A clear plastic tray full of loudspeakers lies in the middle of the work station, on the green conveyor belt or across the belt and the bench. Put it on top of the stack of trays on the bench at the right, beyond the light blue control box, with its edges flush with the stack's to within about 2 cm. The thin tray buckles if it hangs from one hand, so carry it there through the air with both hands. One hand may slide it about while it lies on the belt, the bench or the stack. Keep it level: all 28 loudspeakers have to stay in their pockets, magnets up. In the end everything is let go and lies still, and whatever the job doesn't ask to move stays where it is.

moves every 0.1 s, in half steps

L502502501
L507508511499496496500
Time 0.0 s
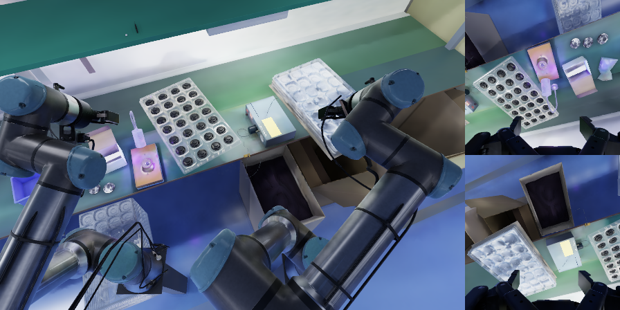C558 R580658382498587549400497501088 L397655378500587549400500499088

L516516520497490490500
L527530536498484484500
L537542550496476476500
L546556562493468469500
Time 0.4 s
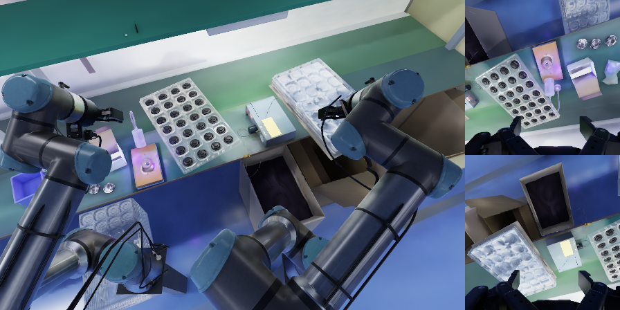C558 R580658382498587549400497501088 L400658382502588548400506493088

L556570574492460463500
L562584582490454457500
L568598589487448452500
L573612592484444448500
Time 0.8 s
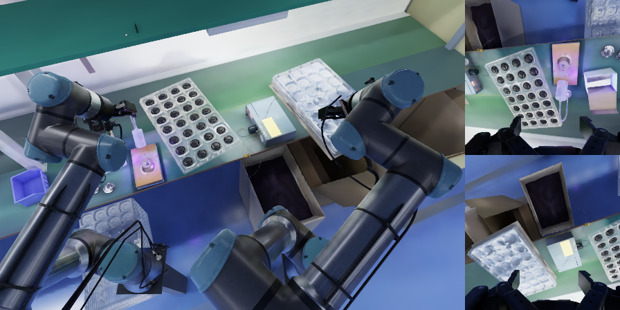C558 R580658382498587549400497501088 L407668391509589546406522475088

L576624593481438445500
L577636591478434442500
L578644586475432440500
L576652581472428437500
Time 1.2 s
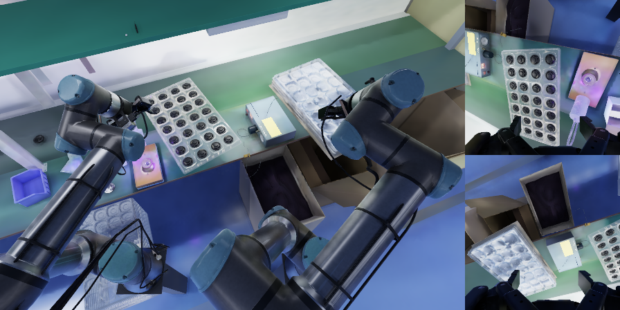C558 R580658382498587549400497501088 L416684403518589541423539449088

L574658573468426438500
L570662564466426437500
L566664552462426438500
L561662541460426438500
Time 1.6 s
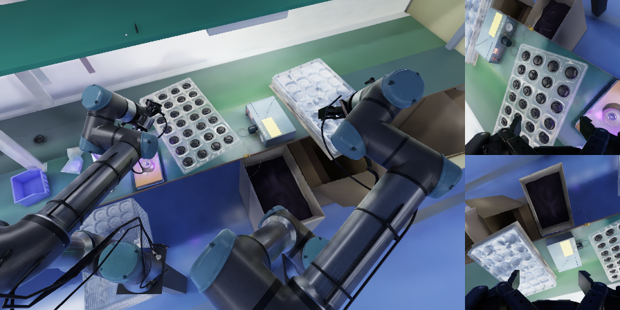C558 R580658382498587549400497501088 L425703411530588537455547424088

L558660530459426441500
L553654519457428443500
L548648508456432446500
L541640499455434448500
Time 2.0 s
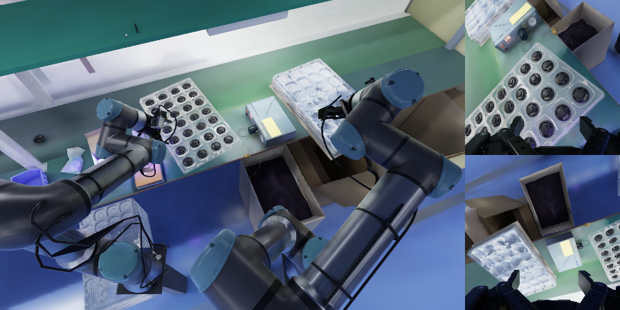C558 R580658382498587549400497501088 L432722414541586532491539408088

L537630490456438452500
L533618485457444456500
L528606480460448459500
L525594477463454465500
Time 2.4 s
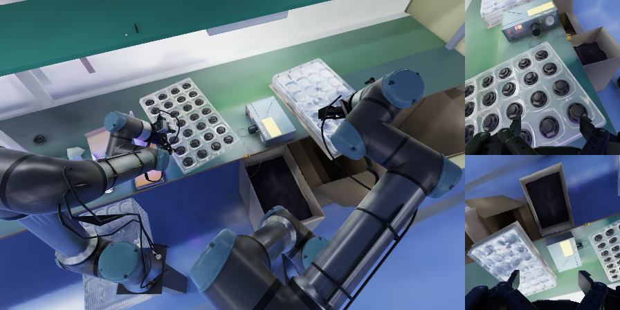C558 R580658382498587549400497501088 L436736412549582528520521404088

L521580478466460468500
L517566479472466474500
L512552482478474479500
L508536485484482486500
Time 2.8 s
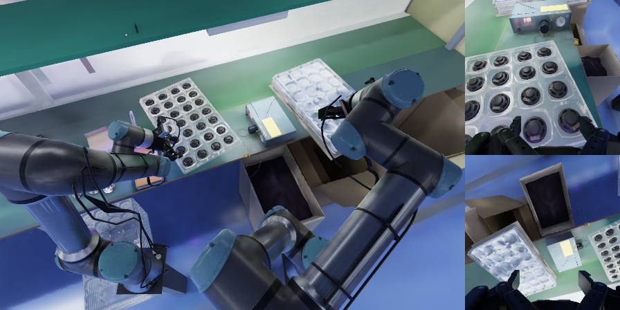C558 R580658382498587549400497501088 L438745410555580526535506407088

L504522491489488491500
L502512493494494493500
L501506498497496497500
L499504498
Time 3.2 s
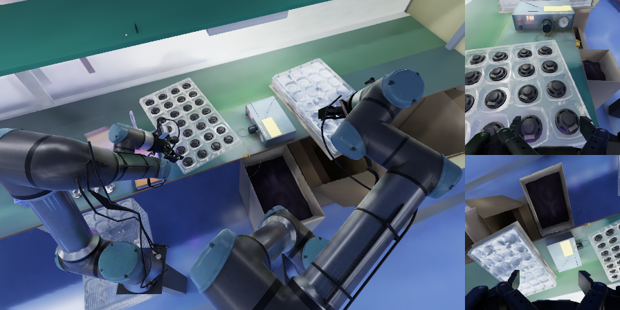C558 R580658382498587549400497501088 L439747409556579525539501408088

hold
hold
hold
hold
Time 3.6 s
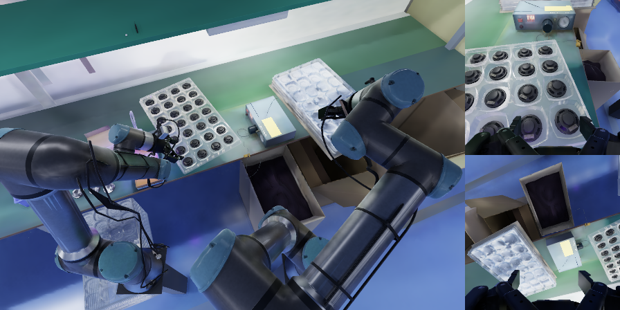C558 R580658382498587549400497501088 L438747409557579525539501408088

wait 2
R501500504501502502500
R500500508501504502500
R502500514499506504500
R501500520500510506500
R501500527500512508500
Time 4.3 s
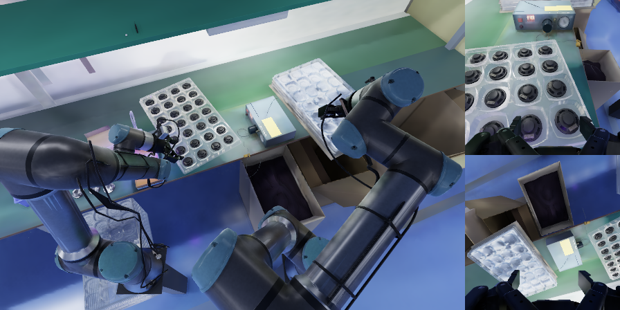C558 R580658383498587548400496503088 L438747409557579525539501408088

R501498533499516511500
R500500539499520513500
R498500546500522515500
R498502552498524517500
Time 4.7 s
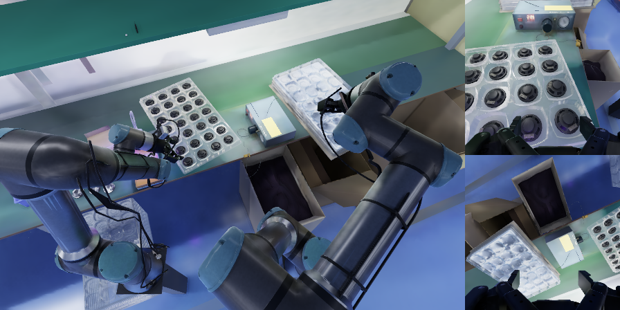C558 R580658387497587548401490511088 L438747409556579525539501408088

R496502559499528519500
R493504566500530521500
R491506573500532521500
R486510578498534523500
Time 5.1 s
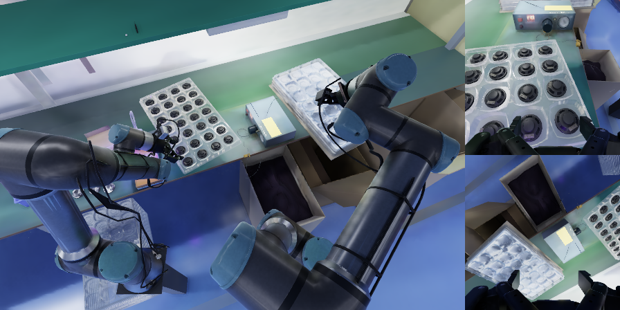C558 R579659395496587548404482523088 L438747409556579525539501408088

R484512583499536525500
R477514589497538528500
R472518595497540528500
R468522600498542530500
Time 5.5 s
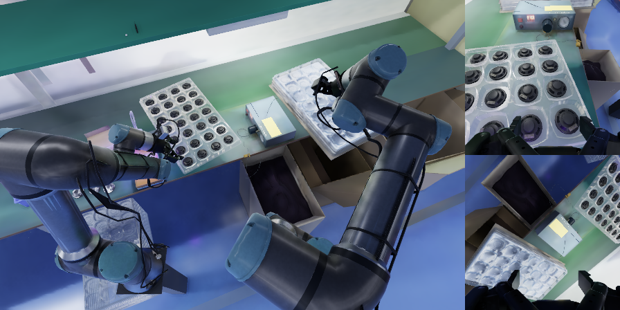C558 R577661405494587548412472538088 L438747409556579525539501408088

R460526604498544530500
R453530608496546530500
R446534612496548532500
R438538615494548533500
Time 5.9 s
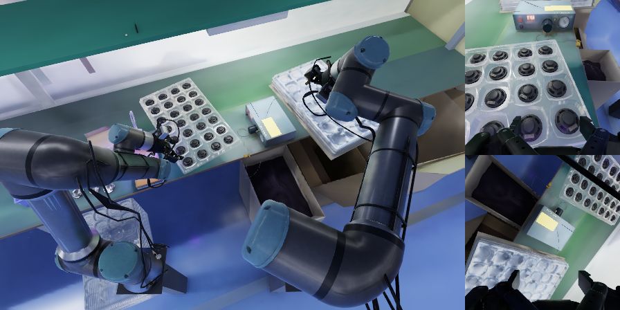C558 R573664416492587549423464552088 L438747409556579525539501408088

R431544617495550535500
R420548617495550535500
R412554618496550537500
R403558616494552537500
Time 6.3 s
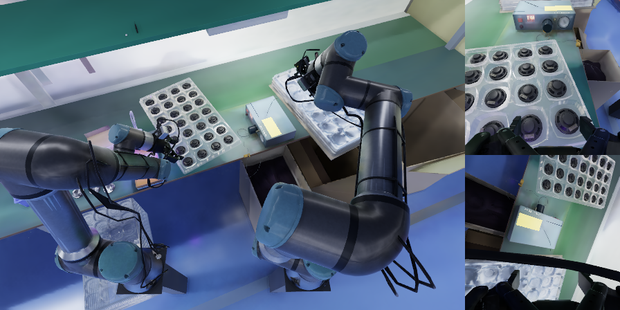C558 R563670432489587549444454569088 L438747409556579525539501408088

R395564614494552537500
R386568612494552537500
R378572608492552538500
R369578605492552538500
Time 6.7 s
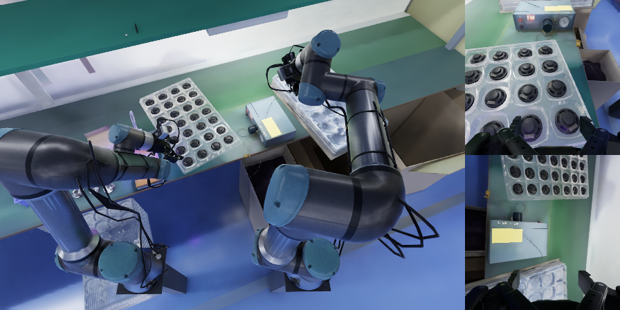C558 R550678446486586549468449580088 L438747409556579525539501408088

R361582599492552538500
R356586594492552538500
R350590587490552538500
R343592579490552540500
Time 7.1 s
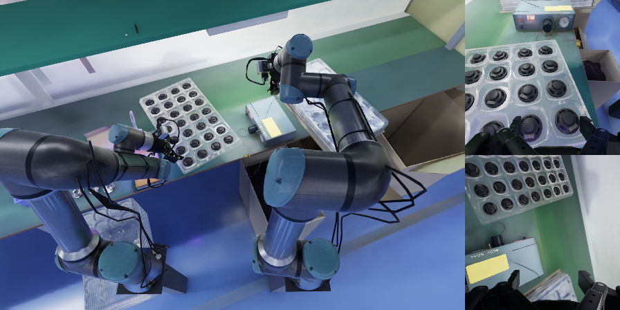C558 R533688457483586549494450586088 L438747409556579525539501408088

R339596571490552540500
R335598562490550538500
R332600555488550539500
R332602546487548537500
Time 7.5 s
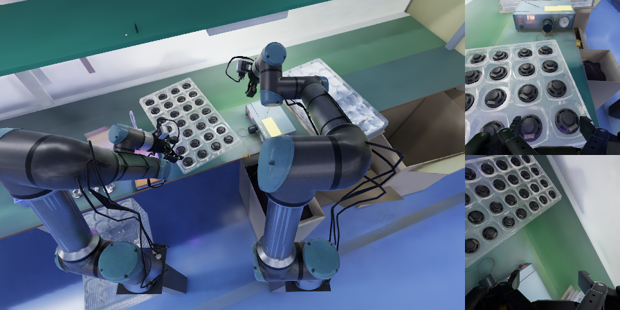C558 R514700465480585549521455587088 L438747409556579525539501408088

R332604538487548537500
R332604530487546537500
R334604521487544535500
R336602514487544535500
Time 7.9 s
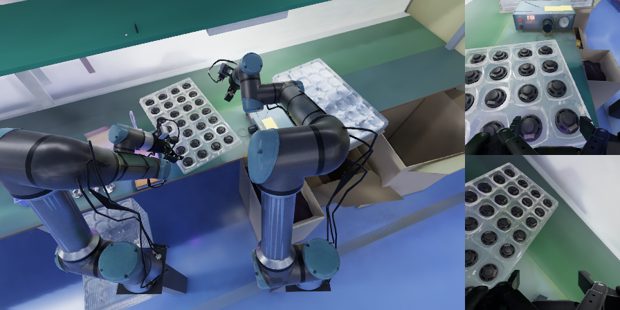C558 R494712469477584549544464583088 L438747409556579525539501408088

R340602505486542533500
R346600499488540532500
R351598493488538530500
R358594487488536530500
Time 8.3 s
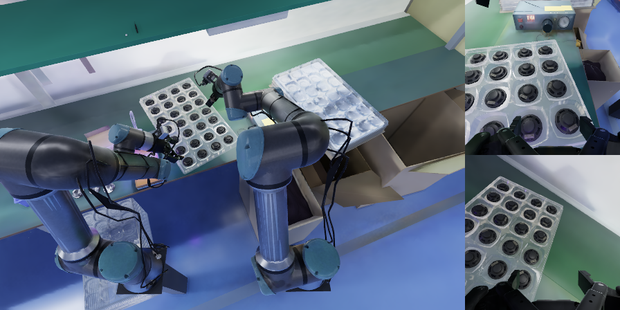C558 R475724469473583549561476575088 L438747409556579525539501408088

R365590483487534528500
R374586481489532526500
R382580479488530524500
R392576476489526522500
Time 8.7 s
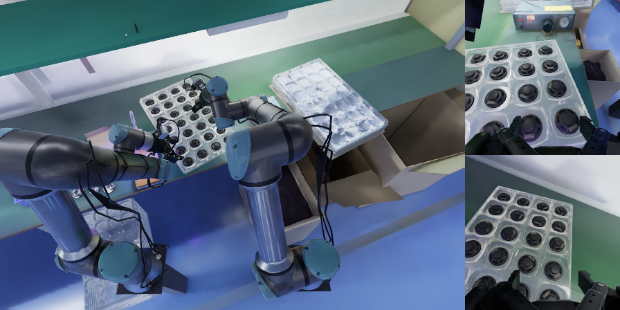C558 R460734467471583548573487567088 L438747409556579525539501408088

R400570476489524522500
R410564475491522519500
R421556476492520517500
R434548479494516514500
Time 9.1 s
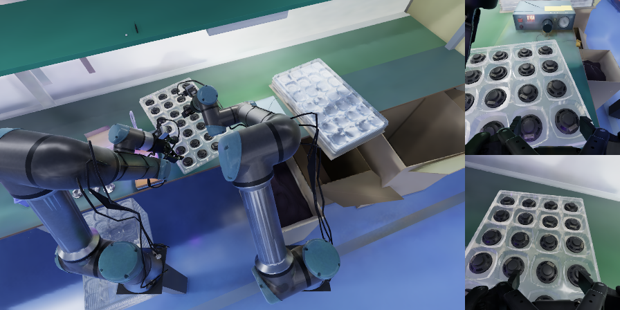C558 R449742464469582548580496560088 L438747409556579525539501408088

R445540482495514512500
R456532485496510509500
R468522490498508507500
R479514493497504505500
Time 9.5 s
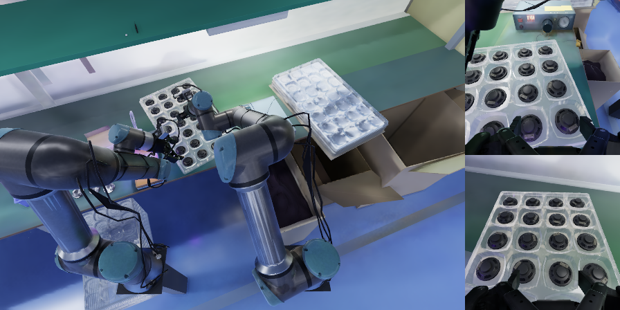C558 R443746462467582548583500556088 L438747409556579525539501408088

R489508497
R493504498
R496504499
R498502499
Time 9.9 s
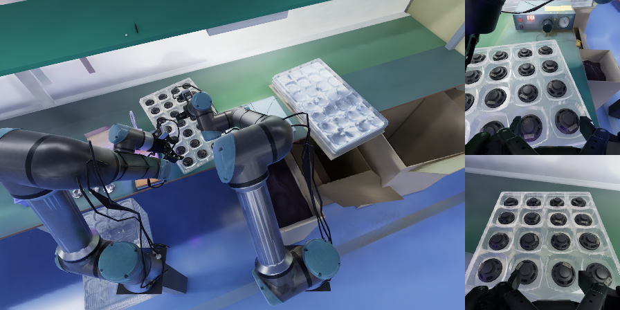C558 R442747462467582547583501556088 L438747409556579525539501408088

hold
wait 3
R496506501509502504460 L500506500501492498460
R492512502517502510460 L500510500500486494460
R490518503527504513460 L500516500502478491460
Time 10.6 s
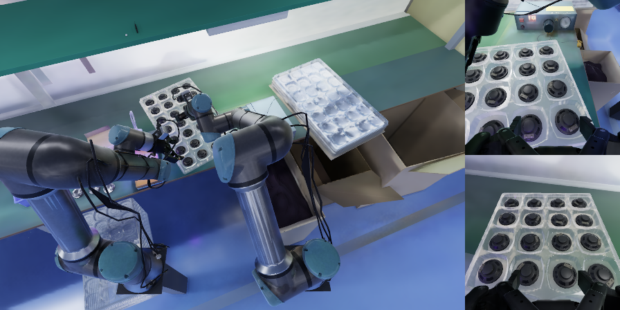C558 R442747462466581549583501555087 L438747409557578526541501409088

R488524503530504517490 L498518501504474491490
R492520502525504514460 L498514501504478491460
R492516502522502513460 L498512499502480493460
R494514502520502511470 L498512499502482493470
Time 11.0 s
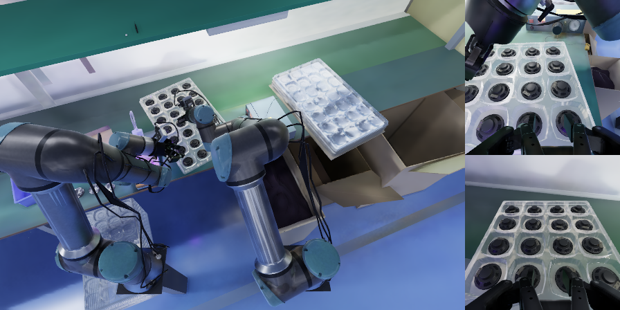C558 R440750463462571559584501554040 L438749409557576533550500413045

R496516501515502508470 L499514498501488496470
R498518501510502506484 L500516500501492498474
R500518500507500502500 L500516500501496498487
R500518500 L500516500
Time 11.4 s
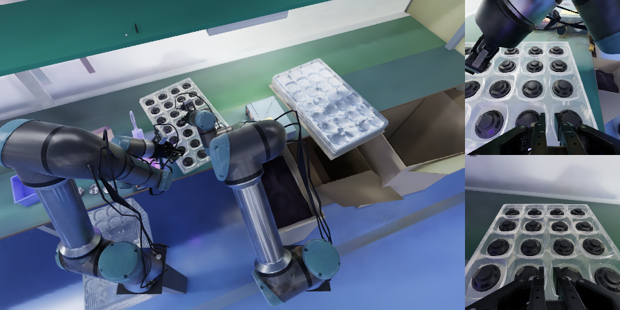C558 R440751463460567562584500554017 L438751409556575536554500416017

R502516499 L500514500
R502514499 L500514500
R502514499 L500512500
R502514499 L498512501
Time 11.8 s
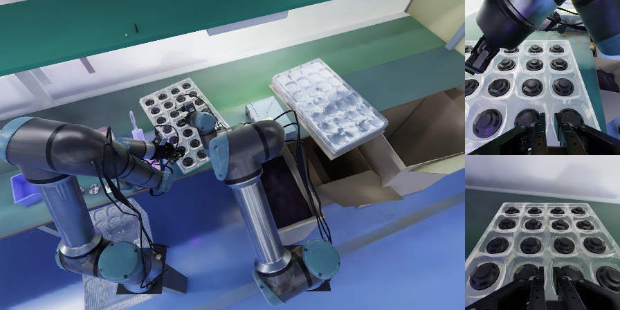C558 R440753463460567563584500554017 L438753409557574536554500416017

R502512499 L498510501
R502510499 L498510501
R502510499 L498508501
R500508500 L498508501
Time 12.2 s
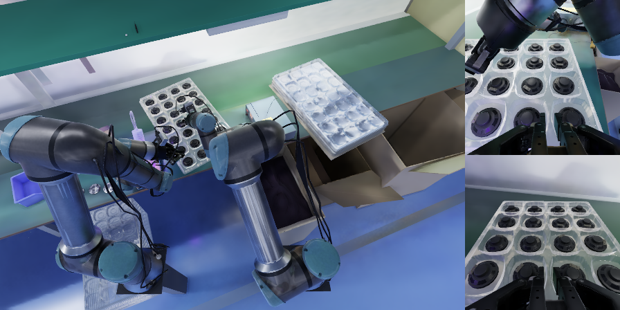C558 R440754463460567563584500554017 L438754409557574536554500416017

R500508500 L498508501
R500508500 L500508500
R500506500 L500508500
R501506502 L500508500
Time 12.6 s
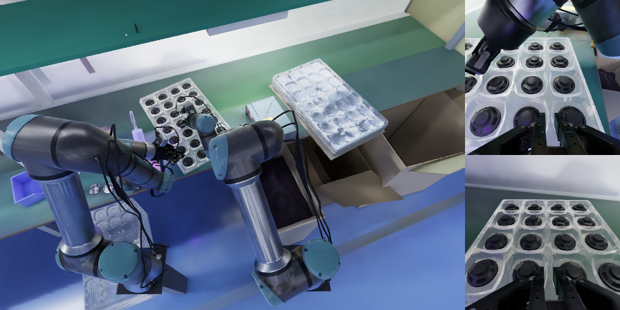C558 R440756463460567562584500554017 L438755409557574536554500416017

R501506502 L500508500
R501506502 L500508500
R501504502 L500506500
R501504502 L500506500
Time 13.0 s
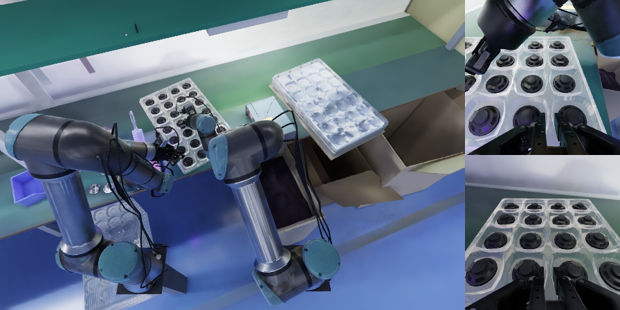C558 R440757463460567562584500554017 L438756409557574536554500416017

L498504501
hold
L498502501
R502498501500500500483 L500502500500500500483
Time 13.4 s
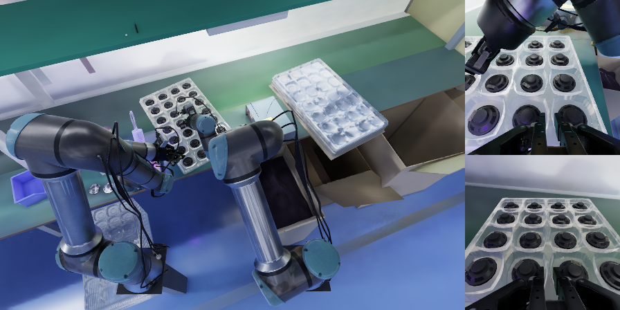C558 R440757463460567562584500554017 L438756409557574536554500416017

R502498501500500500483 L500500500500500500483
R502498499500500500483 L500500500500500500483
hold
R500498500500500500494 L500498500500500500491
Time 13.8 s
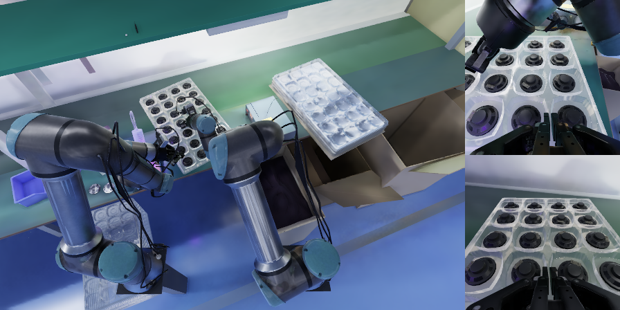C558 R440757463460567563584500554006 L438757408557574536554499416006

R500498500500500500494 L499498502500500500494
R500498500500500500494 L499498502500500500494
L499498502500500500494
R500490500 L501490502
R502482499 L501482502
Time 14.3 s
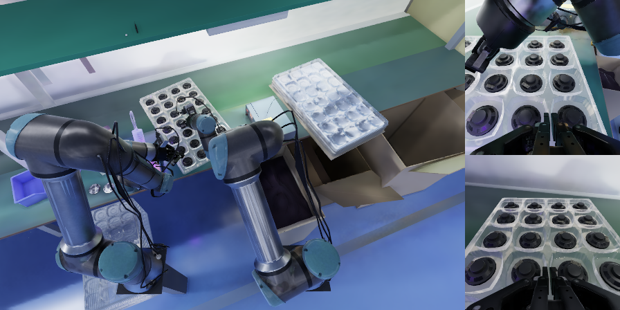C558 R440757463460567562584500554006 L438756408557574535553499415006

R508460500 L507462502
R515442500 L513442503
R528414503501502502494 L528418505501500502494
R538394504 L539398506
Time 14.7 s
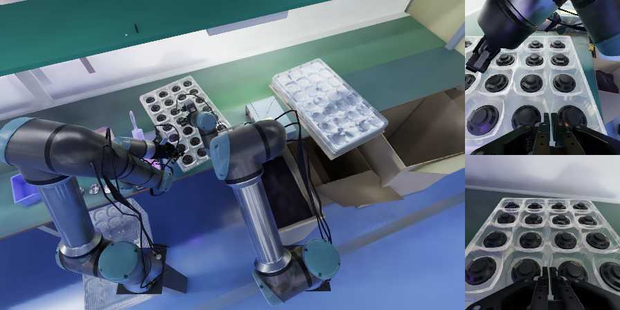C558 R441753463460567563584500554006 L439752409557574535553499416006

R549380505 L550384507
R555372505 L558376507
R554382506 L556384507
R551392505 L552396506
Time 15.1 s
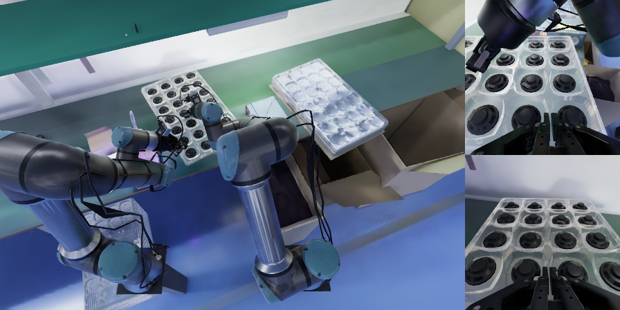C558 R448738464460567563585500553006 L446737410556575535553500415006

R536422503 L537426504
R523448502 L524450504
R513470501 L513472503
R506482498 L507486502
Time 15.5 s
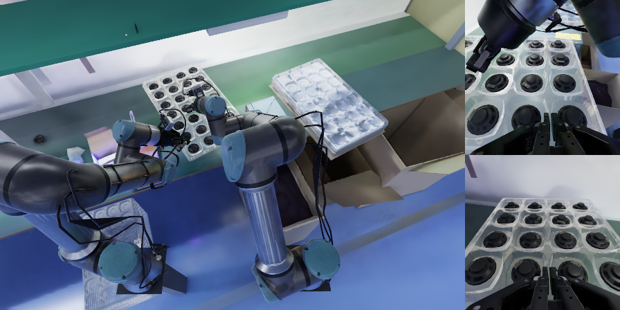C558 R451731464460567563585500553006 L449730410556575535553500415006

R502490499 L504492501
R500492500 L502496501
R499494498
R499494498
R499494498
R511494501 L513498503
R523496502 L526498503
R534496503 L537498504
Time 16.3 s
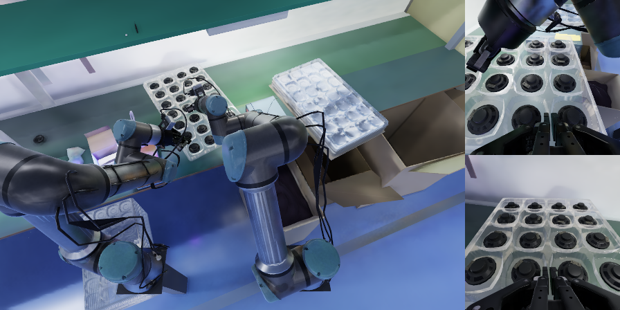C558 R453730464460567563585500553006 L451729410556575535553500416006

R541496505 L543498507
R545496506 L548498508
R547494506 L550498507
R549494505 L550498507
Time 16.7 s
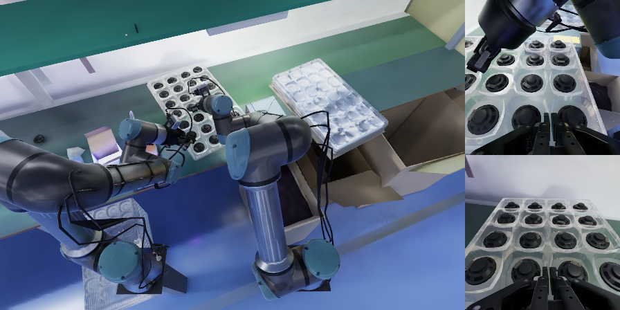C558 R457730465460567563585500553006 L455729411556575535554500416006

R538494504 L541498505
R538494504 L541500505
R540496503 L541500505
R543496505 L545500506
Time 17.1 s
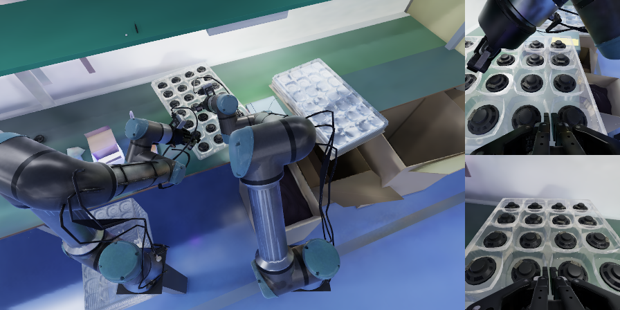C558 R462730465460567563585500553006 L460729411556575535553500415006

R545496506 L548500508
R547494506 L550500507
R549494505 L550500507
R549494505 L550500507
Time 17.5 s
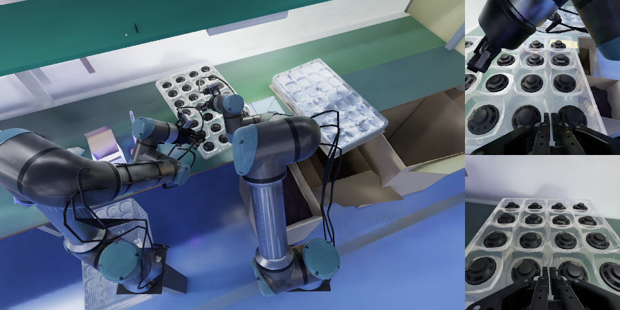C558 R469730466460567563585500553006 L466729412556575535553500415006

R538494504 L541500505
R538494504 L541500505
R538494504 L541500505
R543494505 L543500507
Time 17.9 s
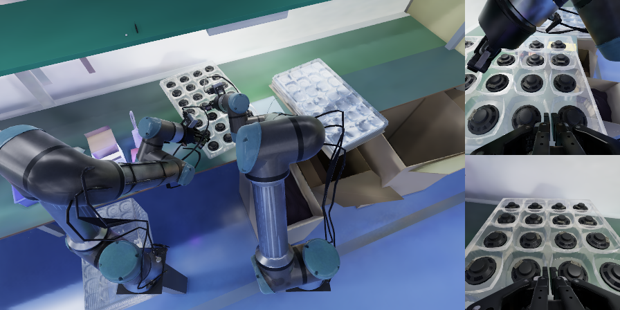C558 R474730467460567563585500553006 L471729413556575535553500415006

R545494506 L547500506
R547494506 L548500508
R549496505 L550500507500502500494
R549496505 L550500507
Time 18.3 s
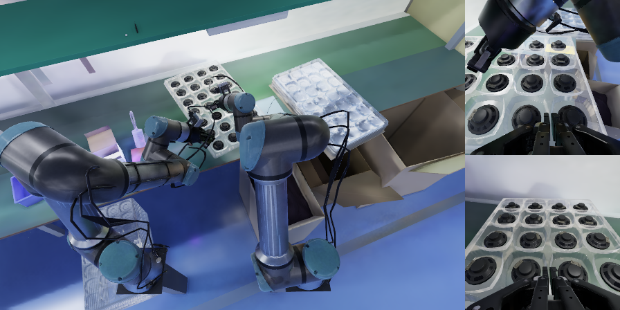C558 R479730467460567563585500553006 L476729413556575535553500415006

R539496506 L541500505
R538496504501502502494 L541500505
R538494504 L541500505
R543494505 L545500506
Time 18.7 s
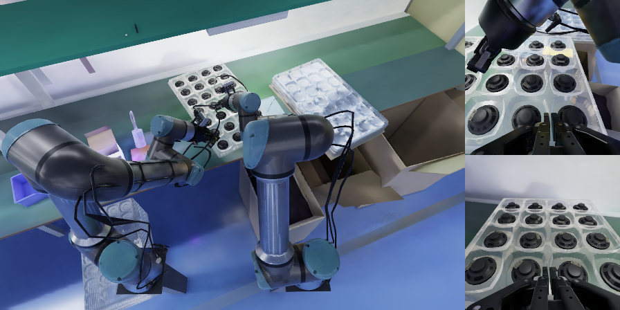C558 R485730468460567563585500553006 L482729414556575535553500415006

R545494504 L547500506
R547494506 L549500505
R547494506 L550500507
R549494505 L550500507
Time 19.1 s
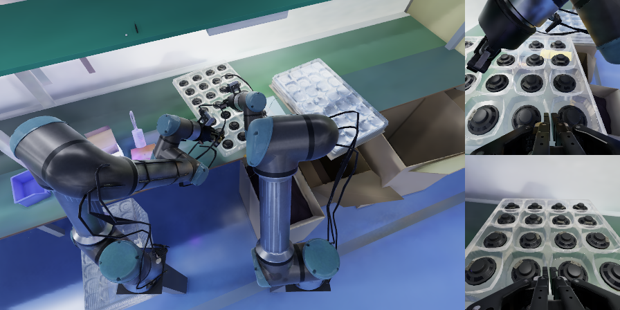C558 R489730469461567563585501552006 L487729415556575535553500415006

R538496504 L541500505
R540496503 L541500505
R540496503 L541500505
R543496505 L545500504
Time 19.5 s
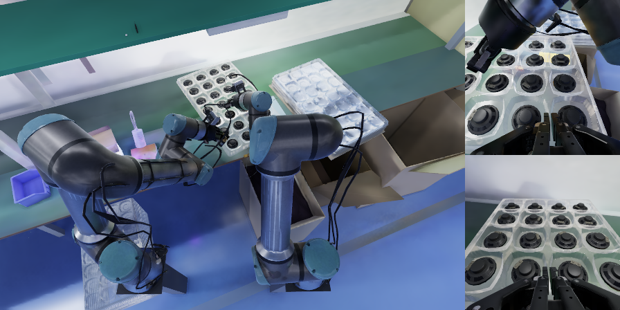C558 R495730469460567563585501552006 L492729415557575535553500415006

R547496504 L547500506
R547496506 L547502506
R549496505 L549502505500502500494
R549496505 L549502505
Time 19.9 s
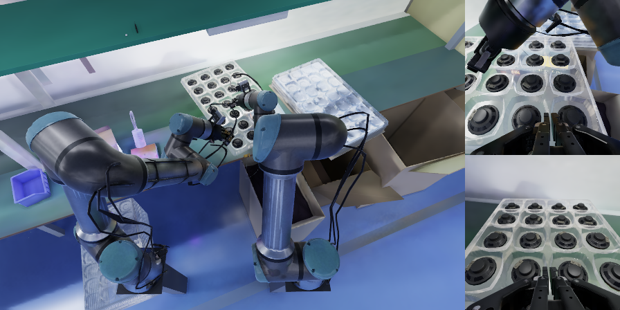C558 R501730470460567563585501552006 L498729416557575535552500415006

R540496503 L541502505
R540496503500502500494 L541502505
R541496505 L543502505
R543496505 L545502504
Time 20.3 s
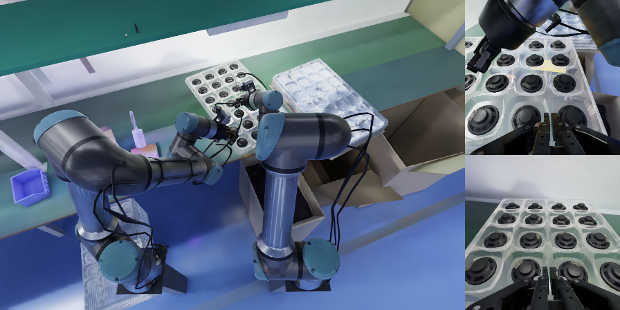C558 R506730471461567563585501552006 L503729417557575534552500414006

R545496504 L547502506
R547496506 L549500505
R549496505 L549500505
R547496506 L547500506
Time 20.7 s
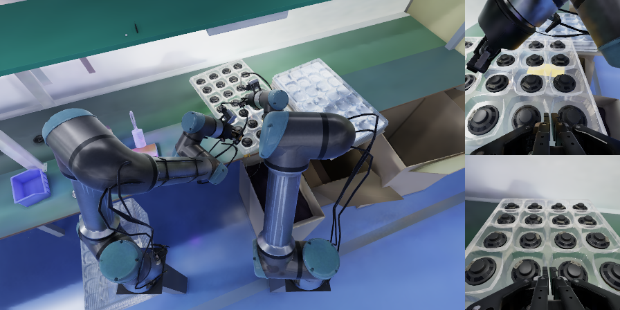C558 R512730471461567563586501552006 L509729417557575534552500414006

R547496506 L547502506
R549496505 L549502505
R549496505 L549502505
R549496505 L549502505
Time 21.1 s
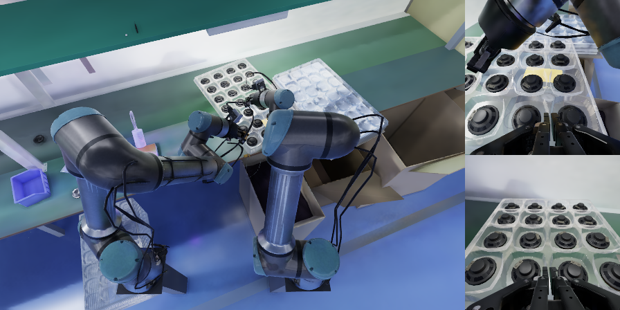C558 R517730472461567563586501552006 L514729418557575534552500414006

R549496505 L549502505500502500494
R549496505 L549502505
R549496505 L549502505
R540496503500502500494 L541502505
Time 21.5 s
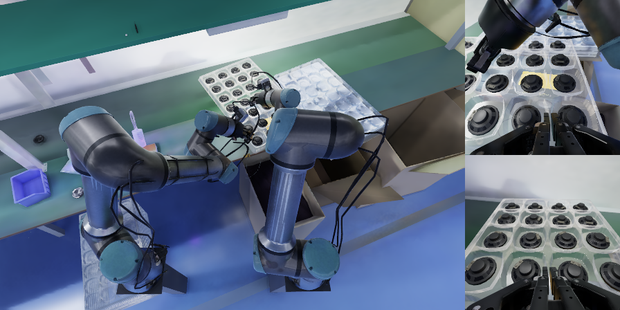C558 R523731473461567563586501552006 L520729419557575534551500414006

R540496503 L541502505
R541496505 L543502505
R543496505 L545502504
R547496504 L547502506
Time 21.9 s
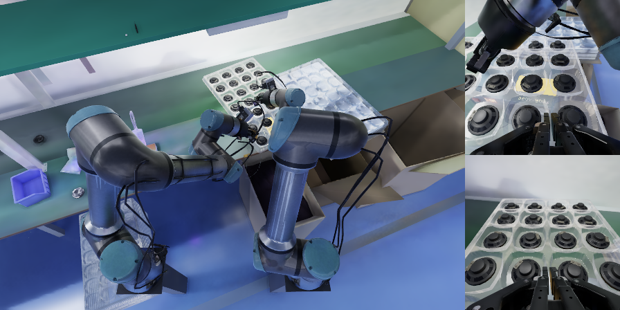C558 R528731473462567564586501551006 L524730419557575534551500414006

R547496506 L547502506
R549496505 L549502505
R549496505 L549502505
R541496505 L541500505
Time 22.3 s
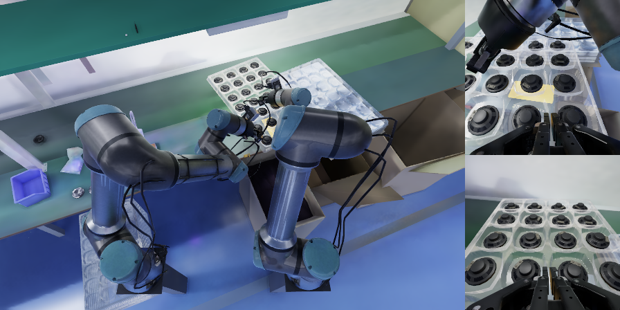C558 R534731474462567563586501551006 L531730420557575534551500414006

R541494505 L541500505
R541494505 L541500505
R543496507 L543500507
R547496506 L545502506500502500494
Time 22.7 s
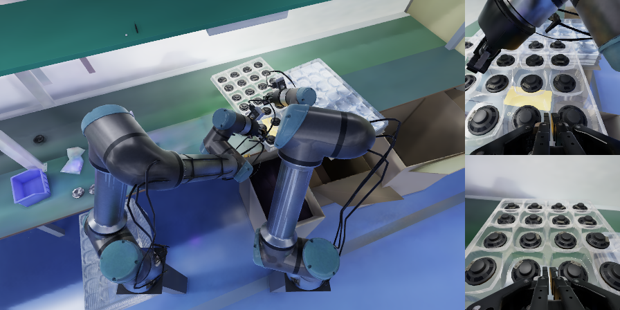C558 R539731474462567563586501551006 L536730420557575534551500414006

R547496506 L547502506
R550496507502502499494 L549502505
R549496505 L549502505
R541496505 L541502505
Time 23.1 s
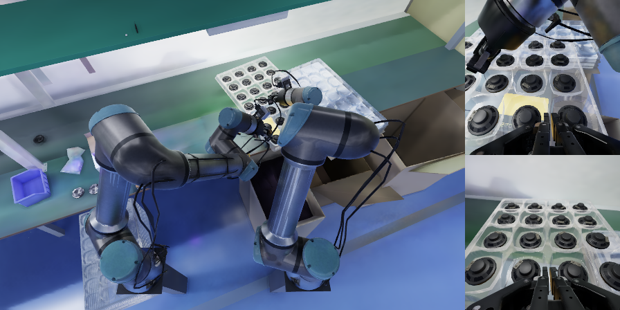C558 R545731475462567564586501550006 L541730421558575533550500413006

R541498505 L541502505
R541498505 L541502505
R543498505 L543502505
R545500506 L545504506
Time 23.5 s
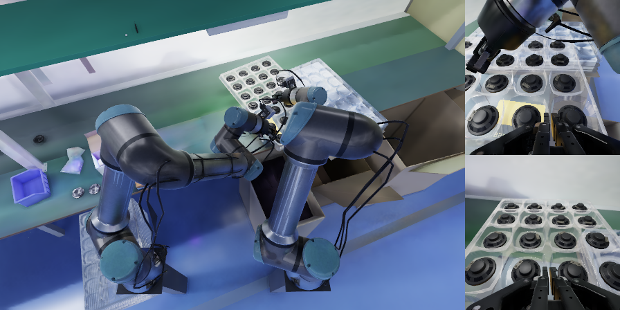C558 R549730476463567564587500550006 L545730422558575533550500413006

R547500506 L547504506
R548500508 L547504506
R547500506 L547502506
R547500506 L547502506
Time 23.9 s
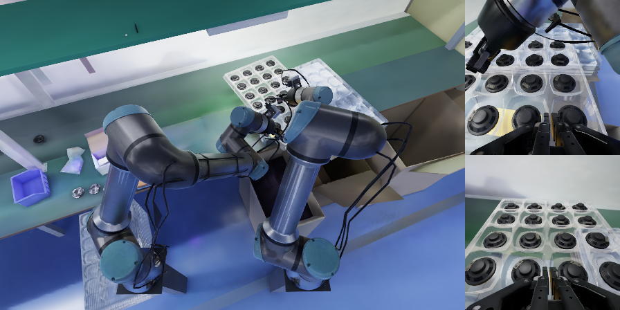C558 R556730476463567564587500550006 L552730422558575533550500413006

R549500505 L547502506
R550500507 L547502506
R550500507 L549502505501502502494
R550500507500502500494 L549502505
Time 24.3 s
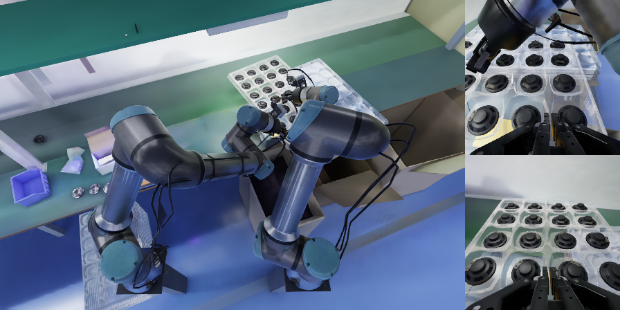C558 R562730477462567564587500550006 L557730423558575533550500413006

R552500506 L549502505
R550500507 L549502505
R541500505 L540504503
R541500505 L540504503
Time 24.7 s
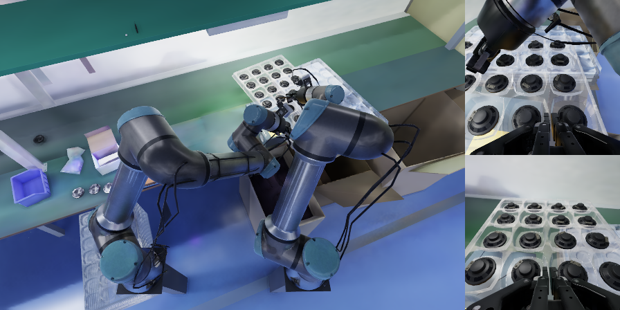C558 R567730478463567565587500549006 L562730424557575533549501413006

R541500505 L543504505
R545500504 L545502504
R547500506 L547502506
R549500505 L547502506
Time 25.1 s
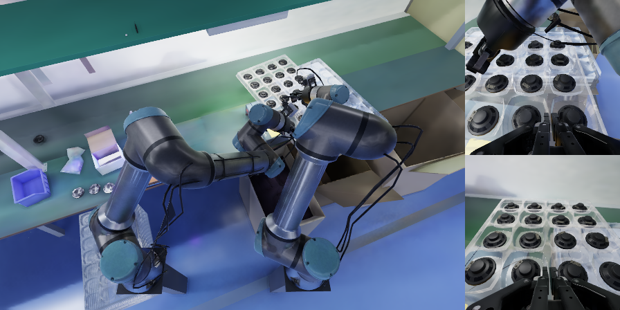C558 R573731478463567565587500549006 L568730424557575533549501413006

R549500505 L549502505
R550500507 L549502505
R541500505 L540502503
R541500505 L541502505
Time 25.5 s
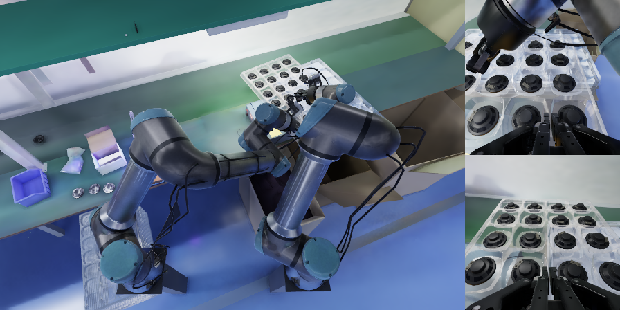C558 R578731479463567565587500549006 L573730425557575533549501413006

R543500505500502500494 L541502505
R545500506 L543502505
R547500506 L547502504
R550500507 L547504506500502500494
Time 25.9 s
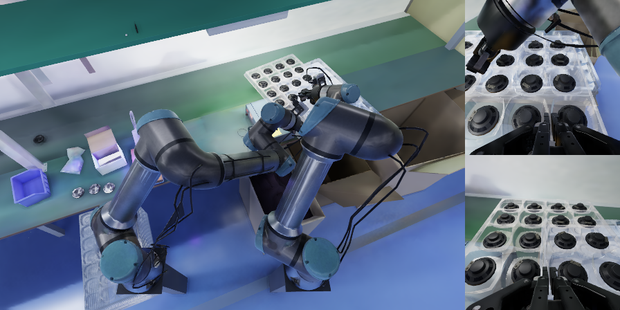C558 R583731479464567565587500549006 L578730426557575533549501413006

R550500507 L549504505
R549500505 L547504506
R549500505 L547504506
R549500505 L547502504
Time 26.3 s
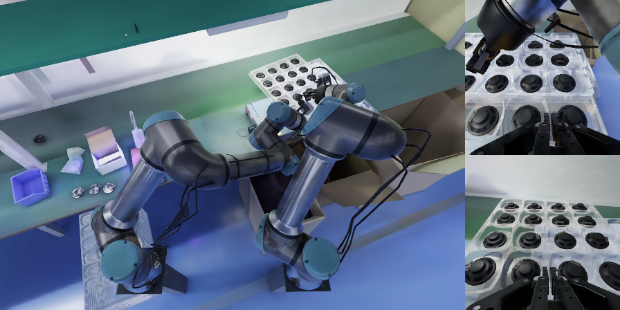C558 R589731480464567565587500549006 L584730426558575532548501412006

R549500505 L549502505
R550500507 L549502505
R550500507 L549502505
R550500507501502502494 L549504505
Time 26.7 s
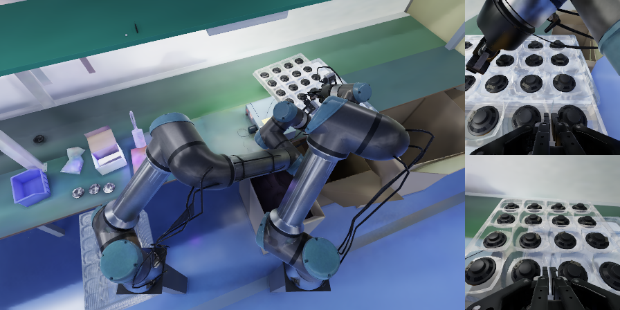C558 R595731481464567565587500549006 L590730427558575532548501412006

R552500506 L549504505
R543500505 L540504503
R543500505 L540504503
R543500505 L540504503
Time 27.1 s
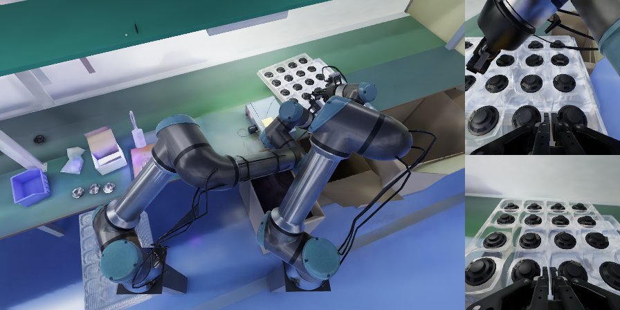C558 R600731481464566565588501548006 L595730428558575532548501412006

R545500506 L545504504
R547500506 L547504504
R549500505 L547504506500502500494
R549500505 L547504504
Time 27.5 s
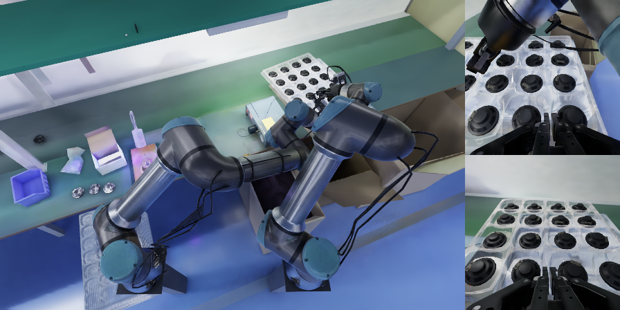C558 R606731482464566565588501548006 L600730429558575532548501412006

R547500506 L545504504
R541500505 L540504503
R538502504 L538506504
R535504505 L534508503
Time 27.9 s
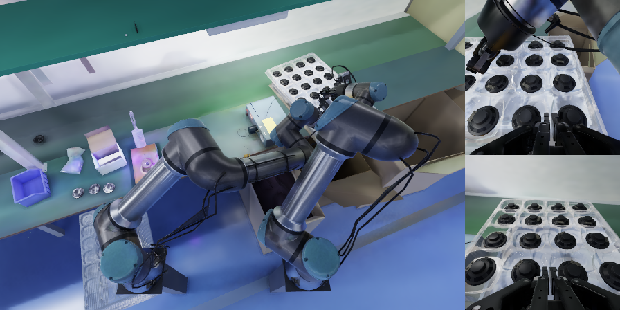C558 R611731483464566565588501548006 L605731429558575532547501412006

R532506504 L532510502
R528508505 L528510503
R526508503500502500494 L525510501
R524508504 L523510502
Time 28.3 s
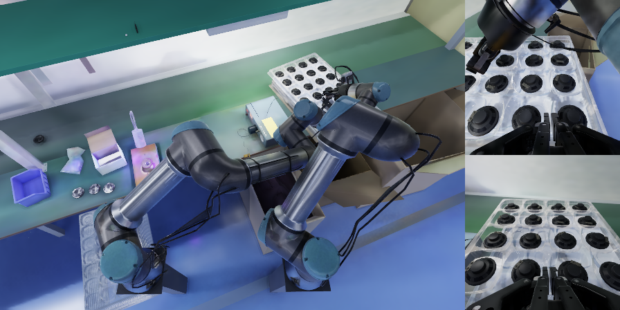C558 R614732483464566565588501548006 L609731430558575532547501412006

R521506502 L521510500
R521506502 L519510501
R519504503 L519508501
R517504502 L516508500
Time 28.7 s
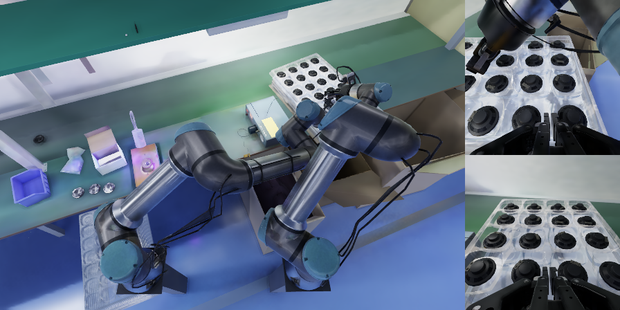C558 R617733483464566566588501547006 L611732430558575532547501412006

R515504502 L515508500
R513504503 L513508501
R513504503 L513506501
R511502501 L511506501
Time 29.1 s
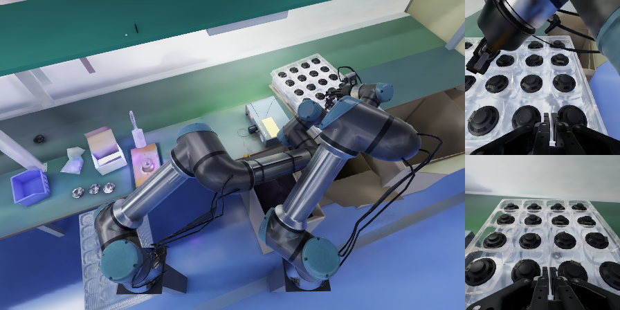C558 R618733484464567566588501547006 L613733430558575532547501412006

R511502501 L510506499
R511502501 L510506499
R509502502 L508506500
R509502502 L508506500
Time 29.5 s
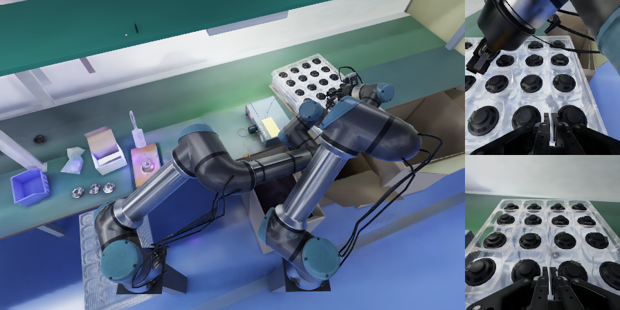C558 R619734484464567566588500547006 L614733430558575532547501412006

R509502502 L508506500
R509502502 L508506500
R509502502 L508506500
R509502502 L508506500
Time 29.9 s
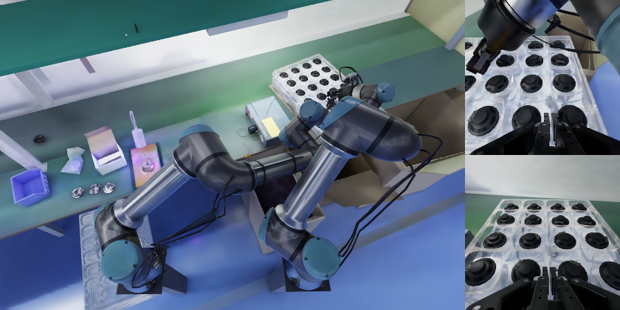C558 R620734484464567566588501547006 L615733430558575532547501412006

R511502501 L508506500
R508500500 L508506500
R506500500 L506504498
R504500501 L504504499
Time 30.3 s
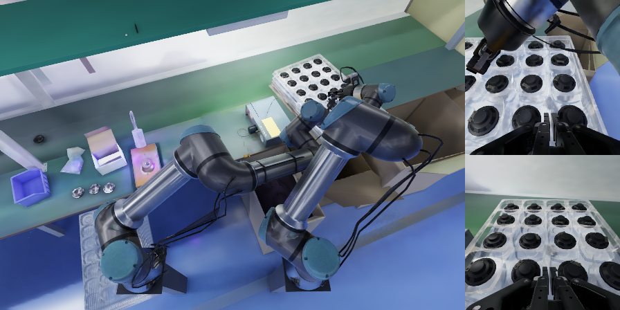C558 R621734484464567566588500547006 L615733430558575532547501412006

L502504499
L501504498
L501504498
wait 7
R500500500 L499502498
R500502500 L499504498
R500504500 L499506498
R500506500 L499508498
R500508500 L499510498
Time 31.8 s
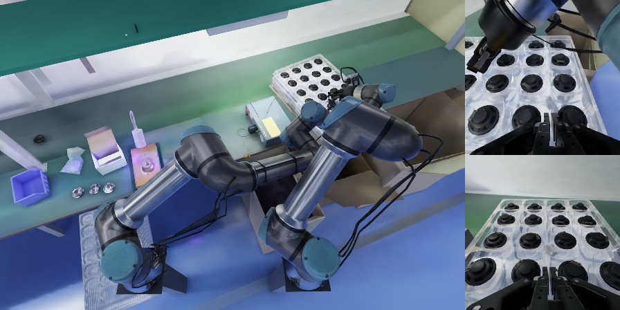C558 R621735484464566566588501547006 L615734430558575532548501412006

R500508500 L499510498
R500508500 L499510498
R499508498 L499510498
R499508498 L499510498
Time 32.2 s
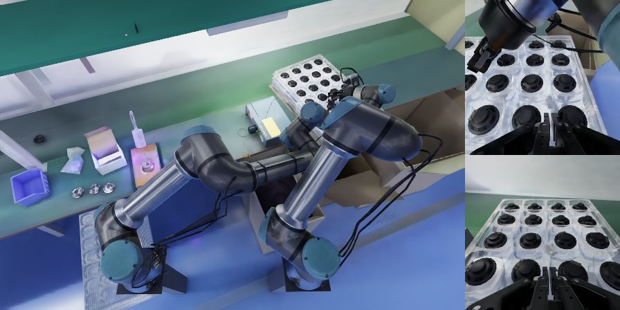C558 R622736484464566566588501547006 L615735431558575532548501412006

R499508498 L499508498
R498508499 L499508498
R498508499 L499508498
R498510499 L499510498
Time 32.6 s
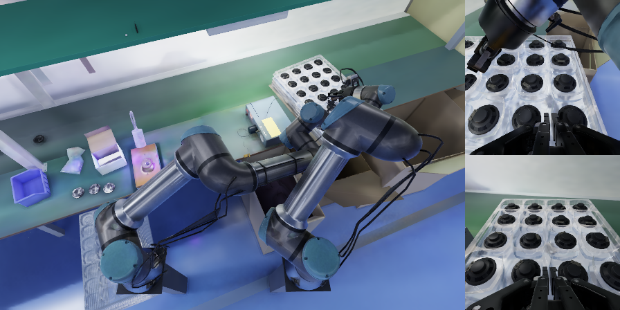C558 R622736484464566566588501547006 L615736430558575532548501412006

R498508499 L499508498
R498510499 L499508498
R498510499 L499508498
R498510499 L499508498
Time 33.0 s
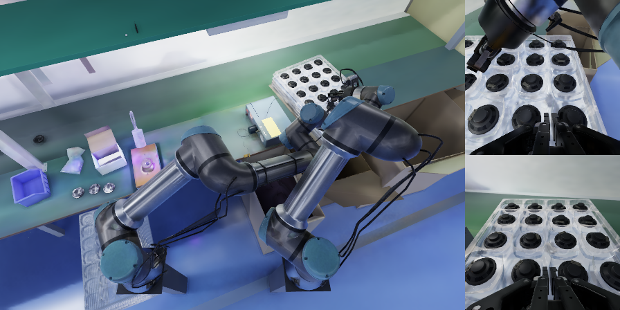C558 R622737484465566566588500547006 L615737430558575532548501412006

R498510499 L499508498
R500500500 L500500500
hold
R499500498
hold
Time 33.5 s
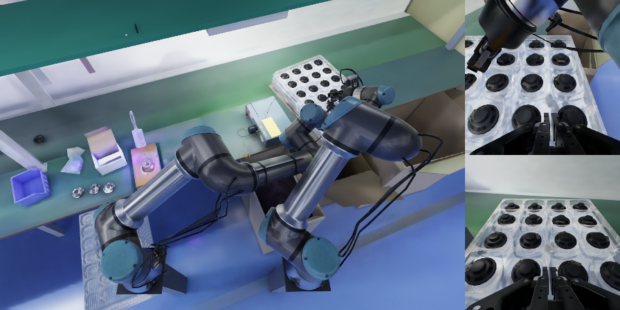C558 R622737484464566566588500547006 L615737431558575532548501412006

hold
R499500498500500500514 L500500500500500500514
R499500498500500500511 L500500500500500500511
R499500498500500500511 L500500500500500500511
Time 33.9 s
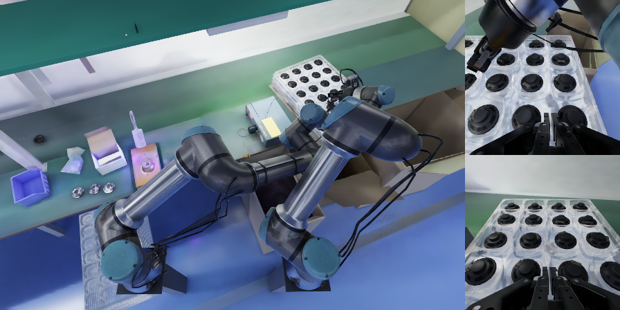C558 R622737484464566566588501547011 L615737431558575532548501412008

R499500498500500500511 L500500500500500500511
R503482489 L493482496500500500508
R509466481 L483464492
R514434469500500500540 L473430485500500500540
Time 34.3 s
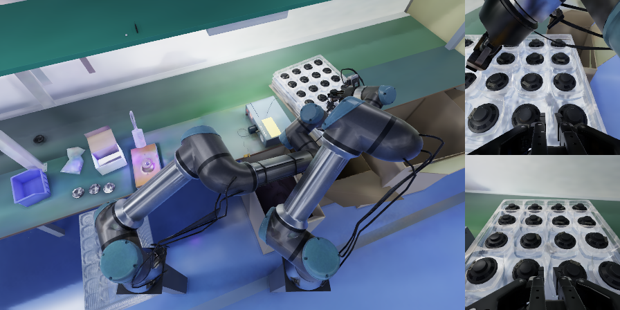C558 R622735483464566566588500547017 L615736430558575532548501412017

R520410459500500500540 L466400480500500500540
R521398457500500500540 L463388479500500500540
R523394454500500500540 L461384480500500500540
R518410462500500500540 L466400482502500499540
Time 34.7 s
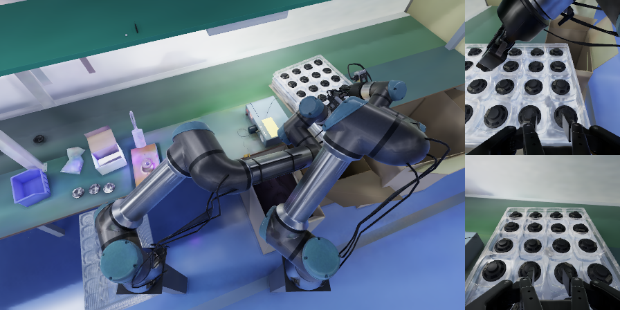C558 R625724478464566566588500547052 L611724428558575532548501412050

R514426469500500500540 L473418487501500498540
R509450479500500500530 L481444491501500498530
R505470488500500500529 L488464495500500500531
R502484493500500500516 L493478498500500500526
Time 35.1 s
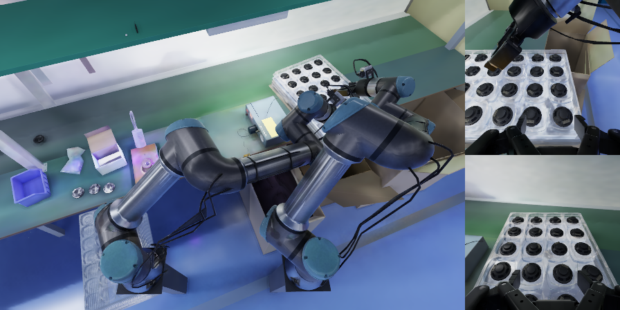C558 R626717475464566566588500547086 L608717426558575532548501412080

R501492498 L496486499500500500513
L498490501
L498490501
L498492501
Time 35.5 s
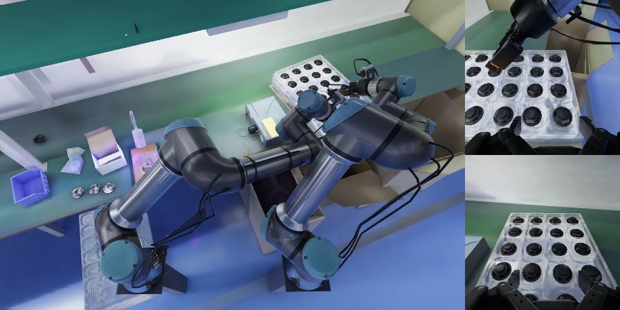C558 R626716475464566566588500547087 L608716426558575532548501412087

L498494501
hold
hold
hold
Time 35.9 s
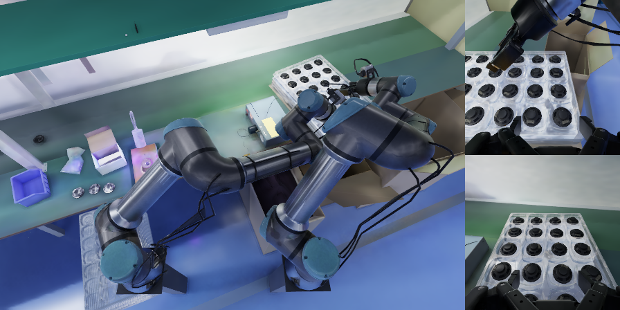C558 R626716475464566566588500547087 L608715426558575532548501412087

hold
hold
hold
hold
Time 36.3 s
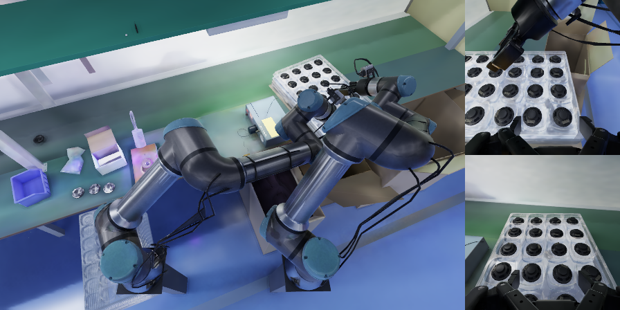C558 R626716475464566566588500547087 L608715426558575532548501412087

hold
hold
hold
hold
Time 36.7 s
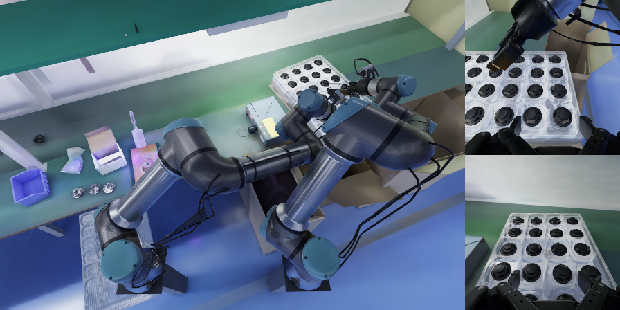C558 R626716475464566566588500547087 L608715426558575532548501412087

hold
hold
hold
hold
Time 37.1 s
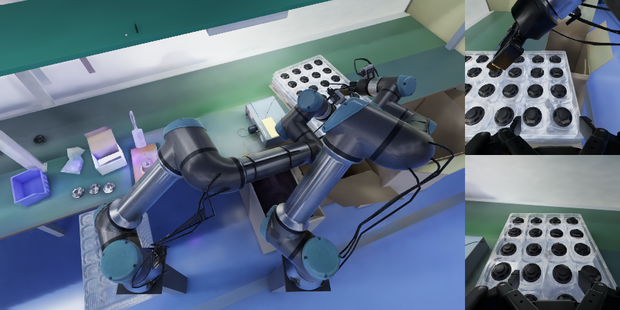C558 R626716475464566566588500547088 L608715426558575532548501412087

done
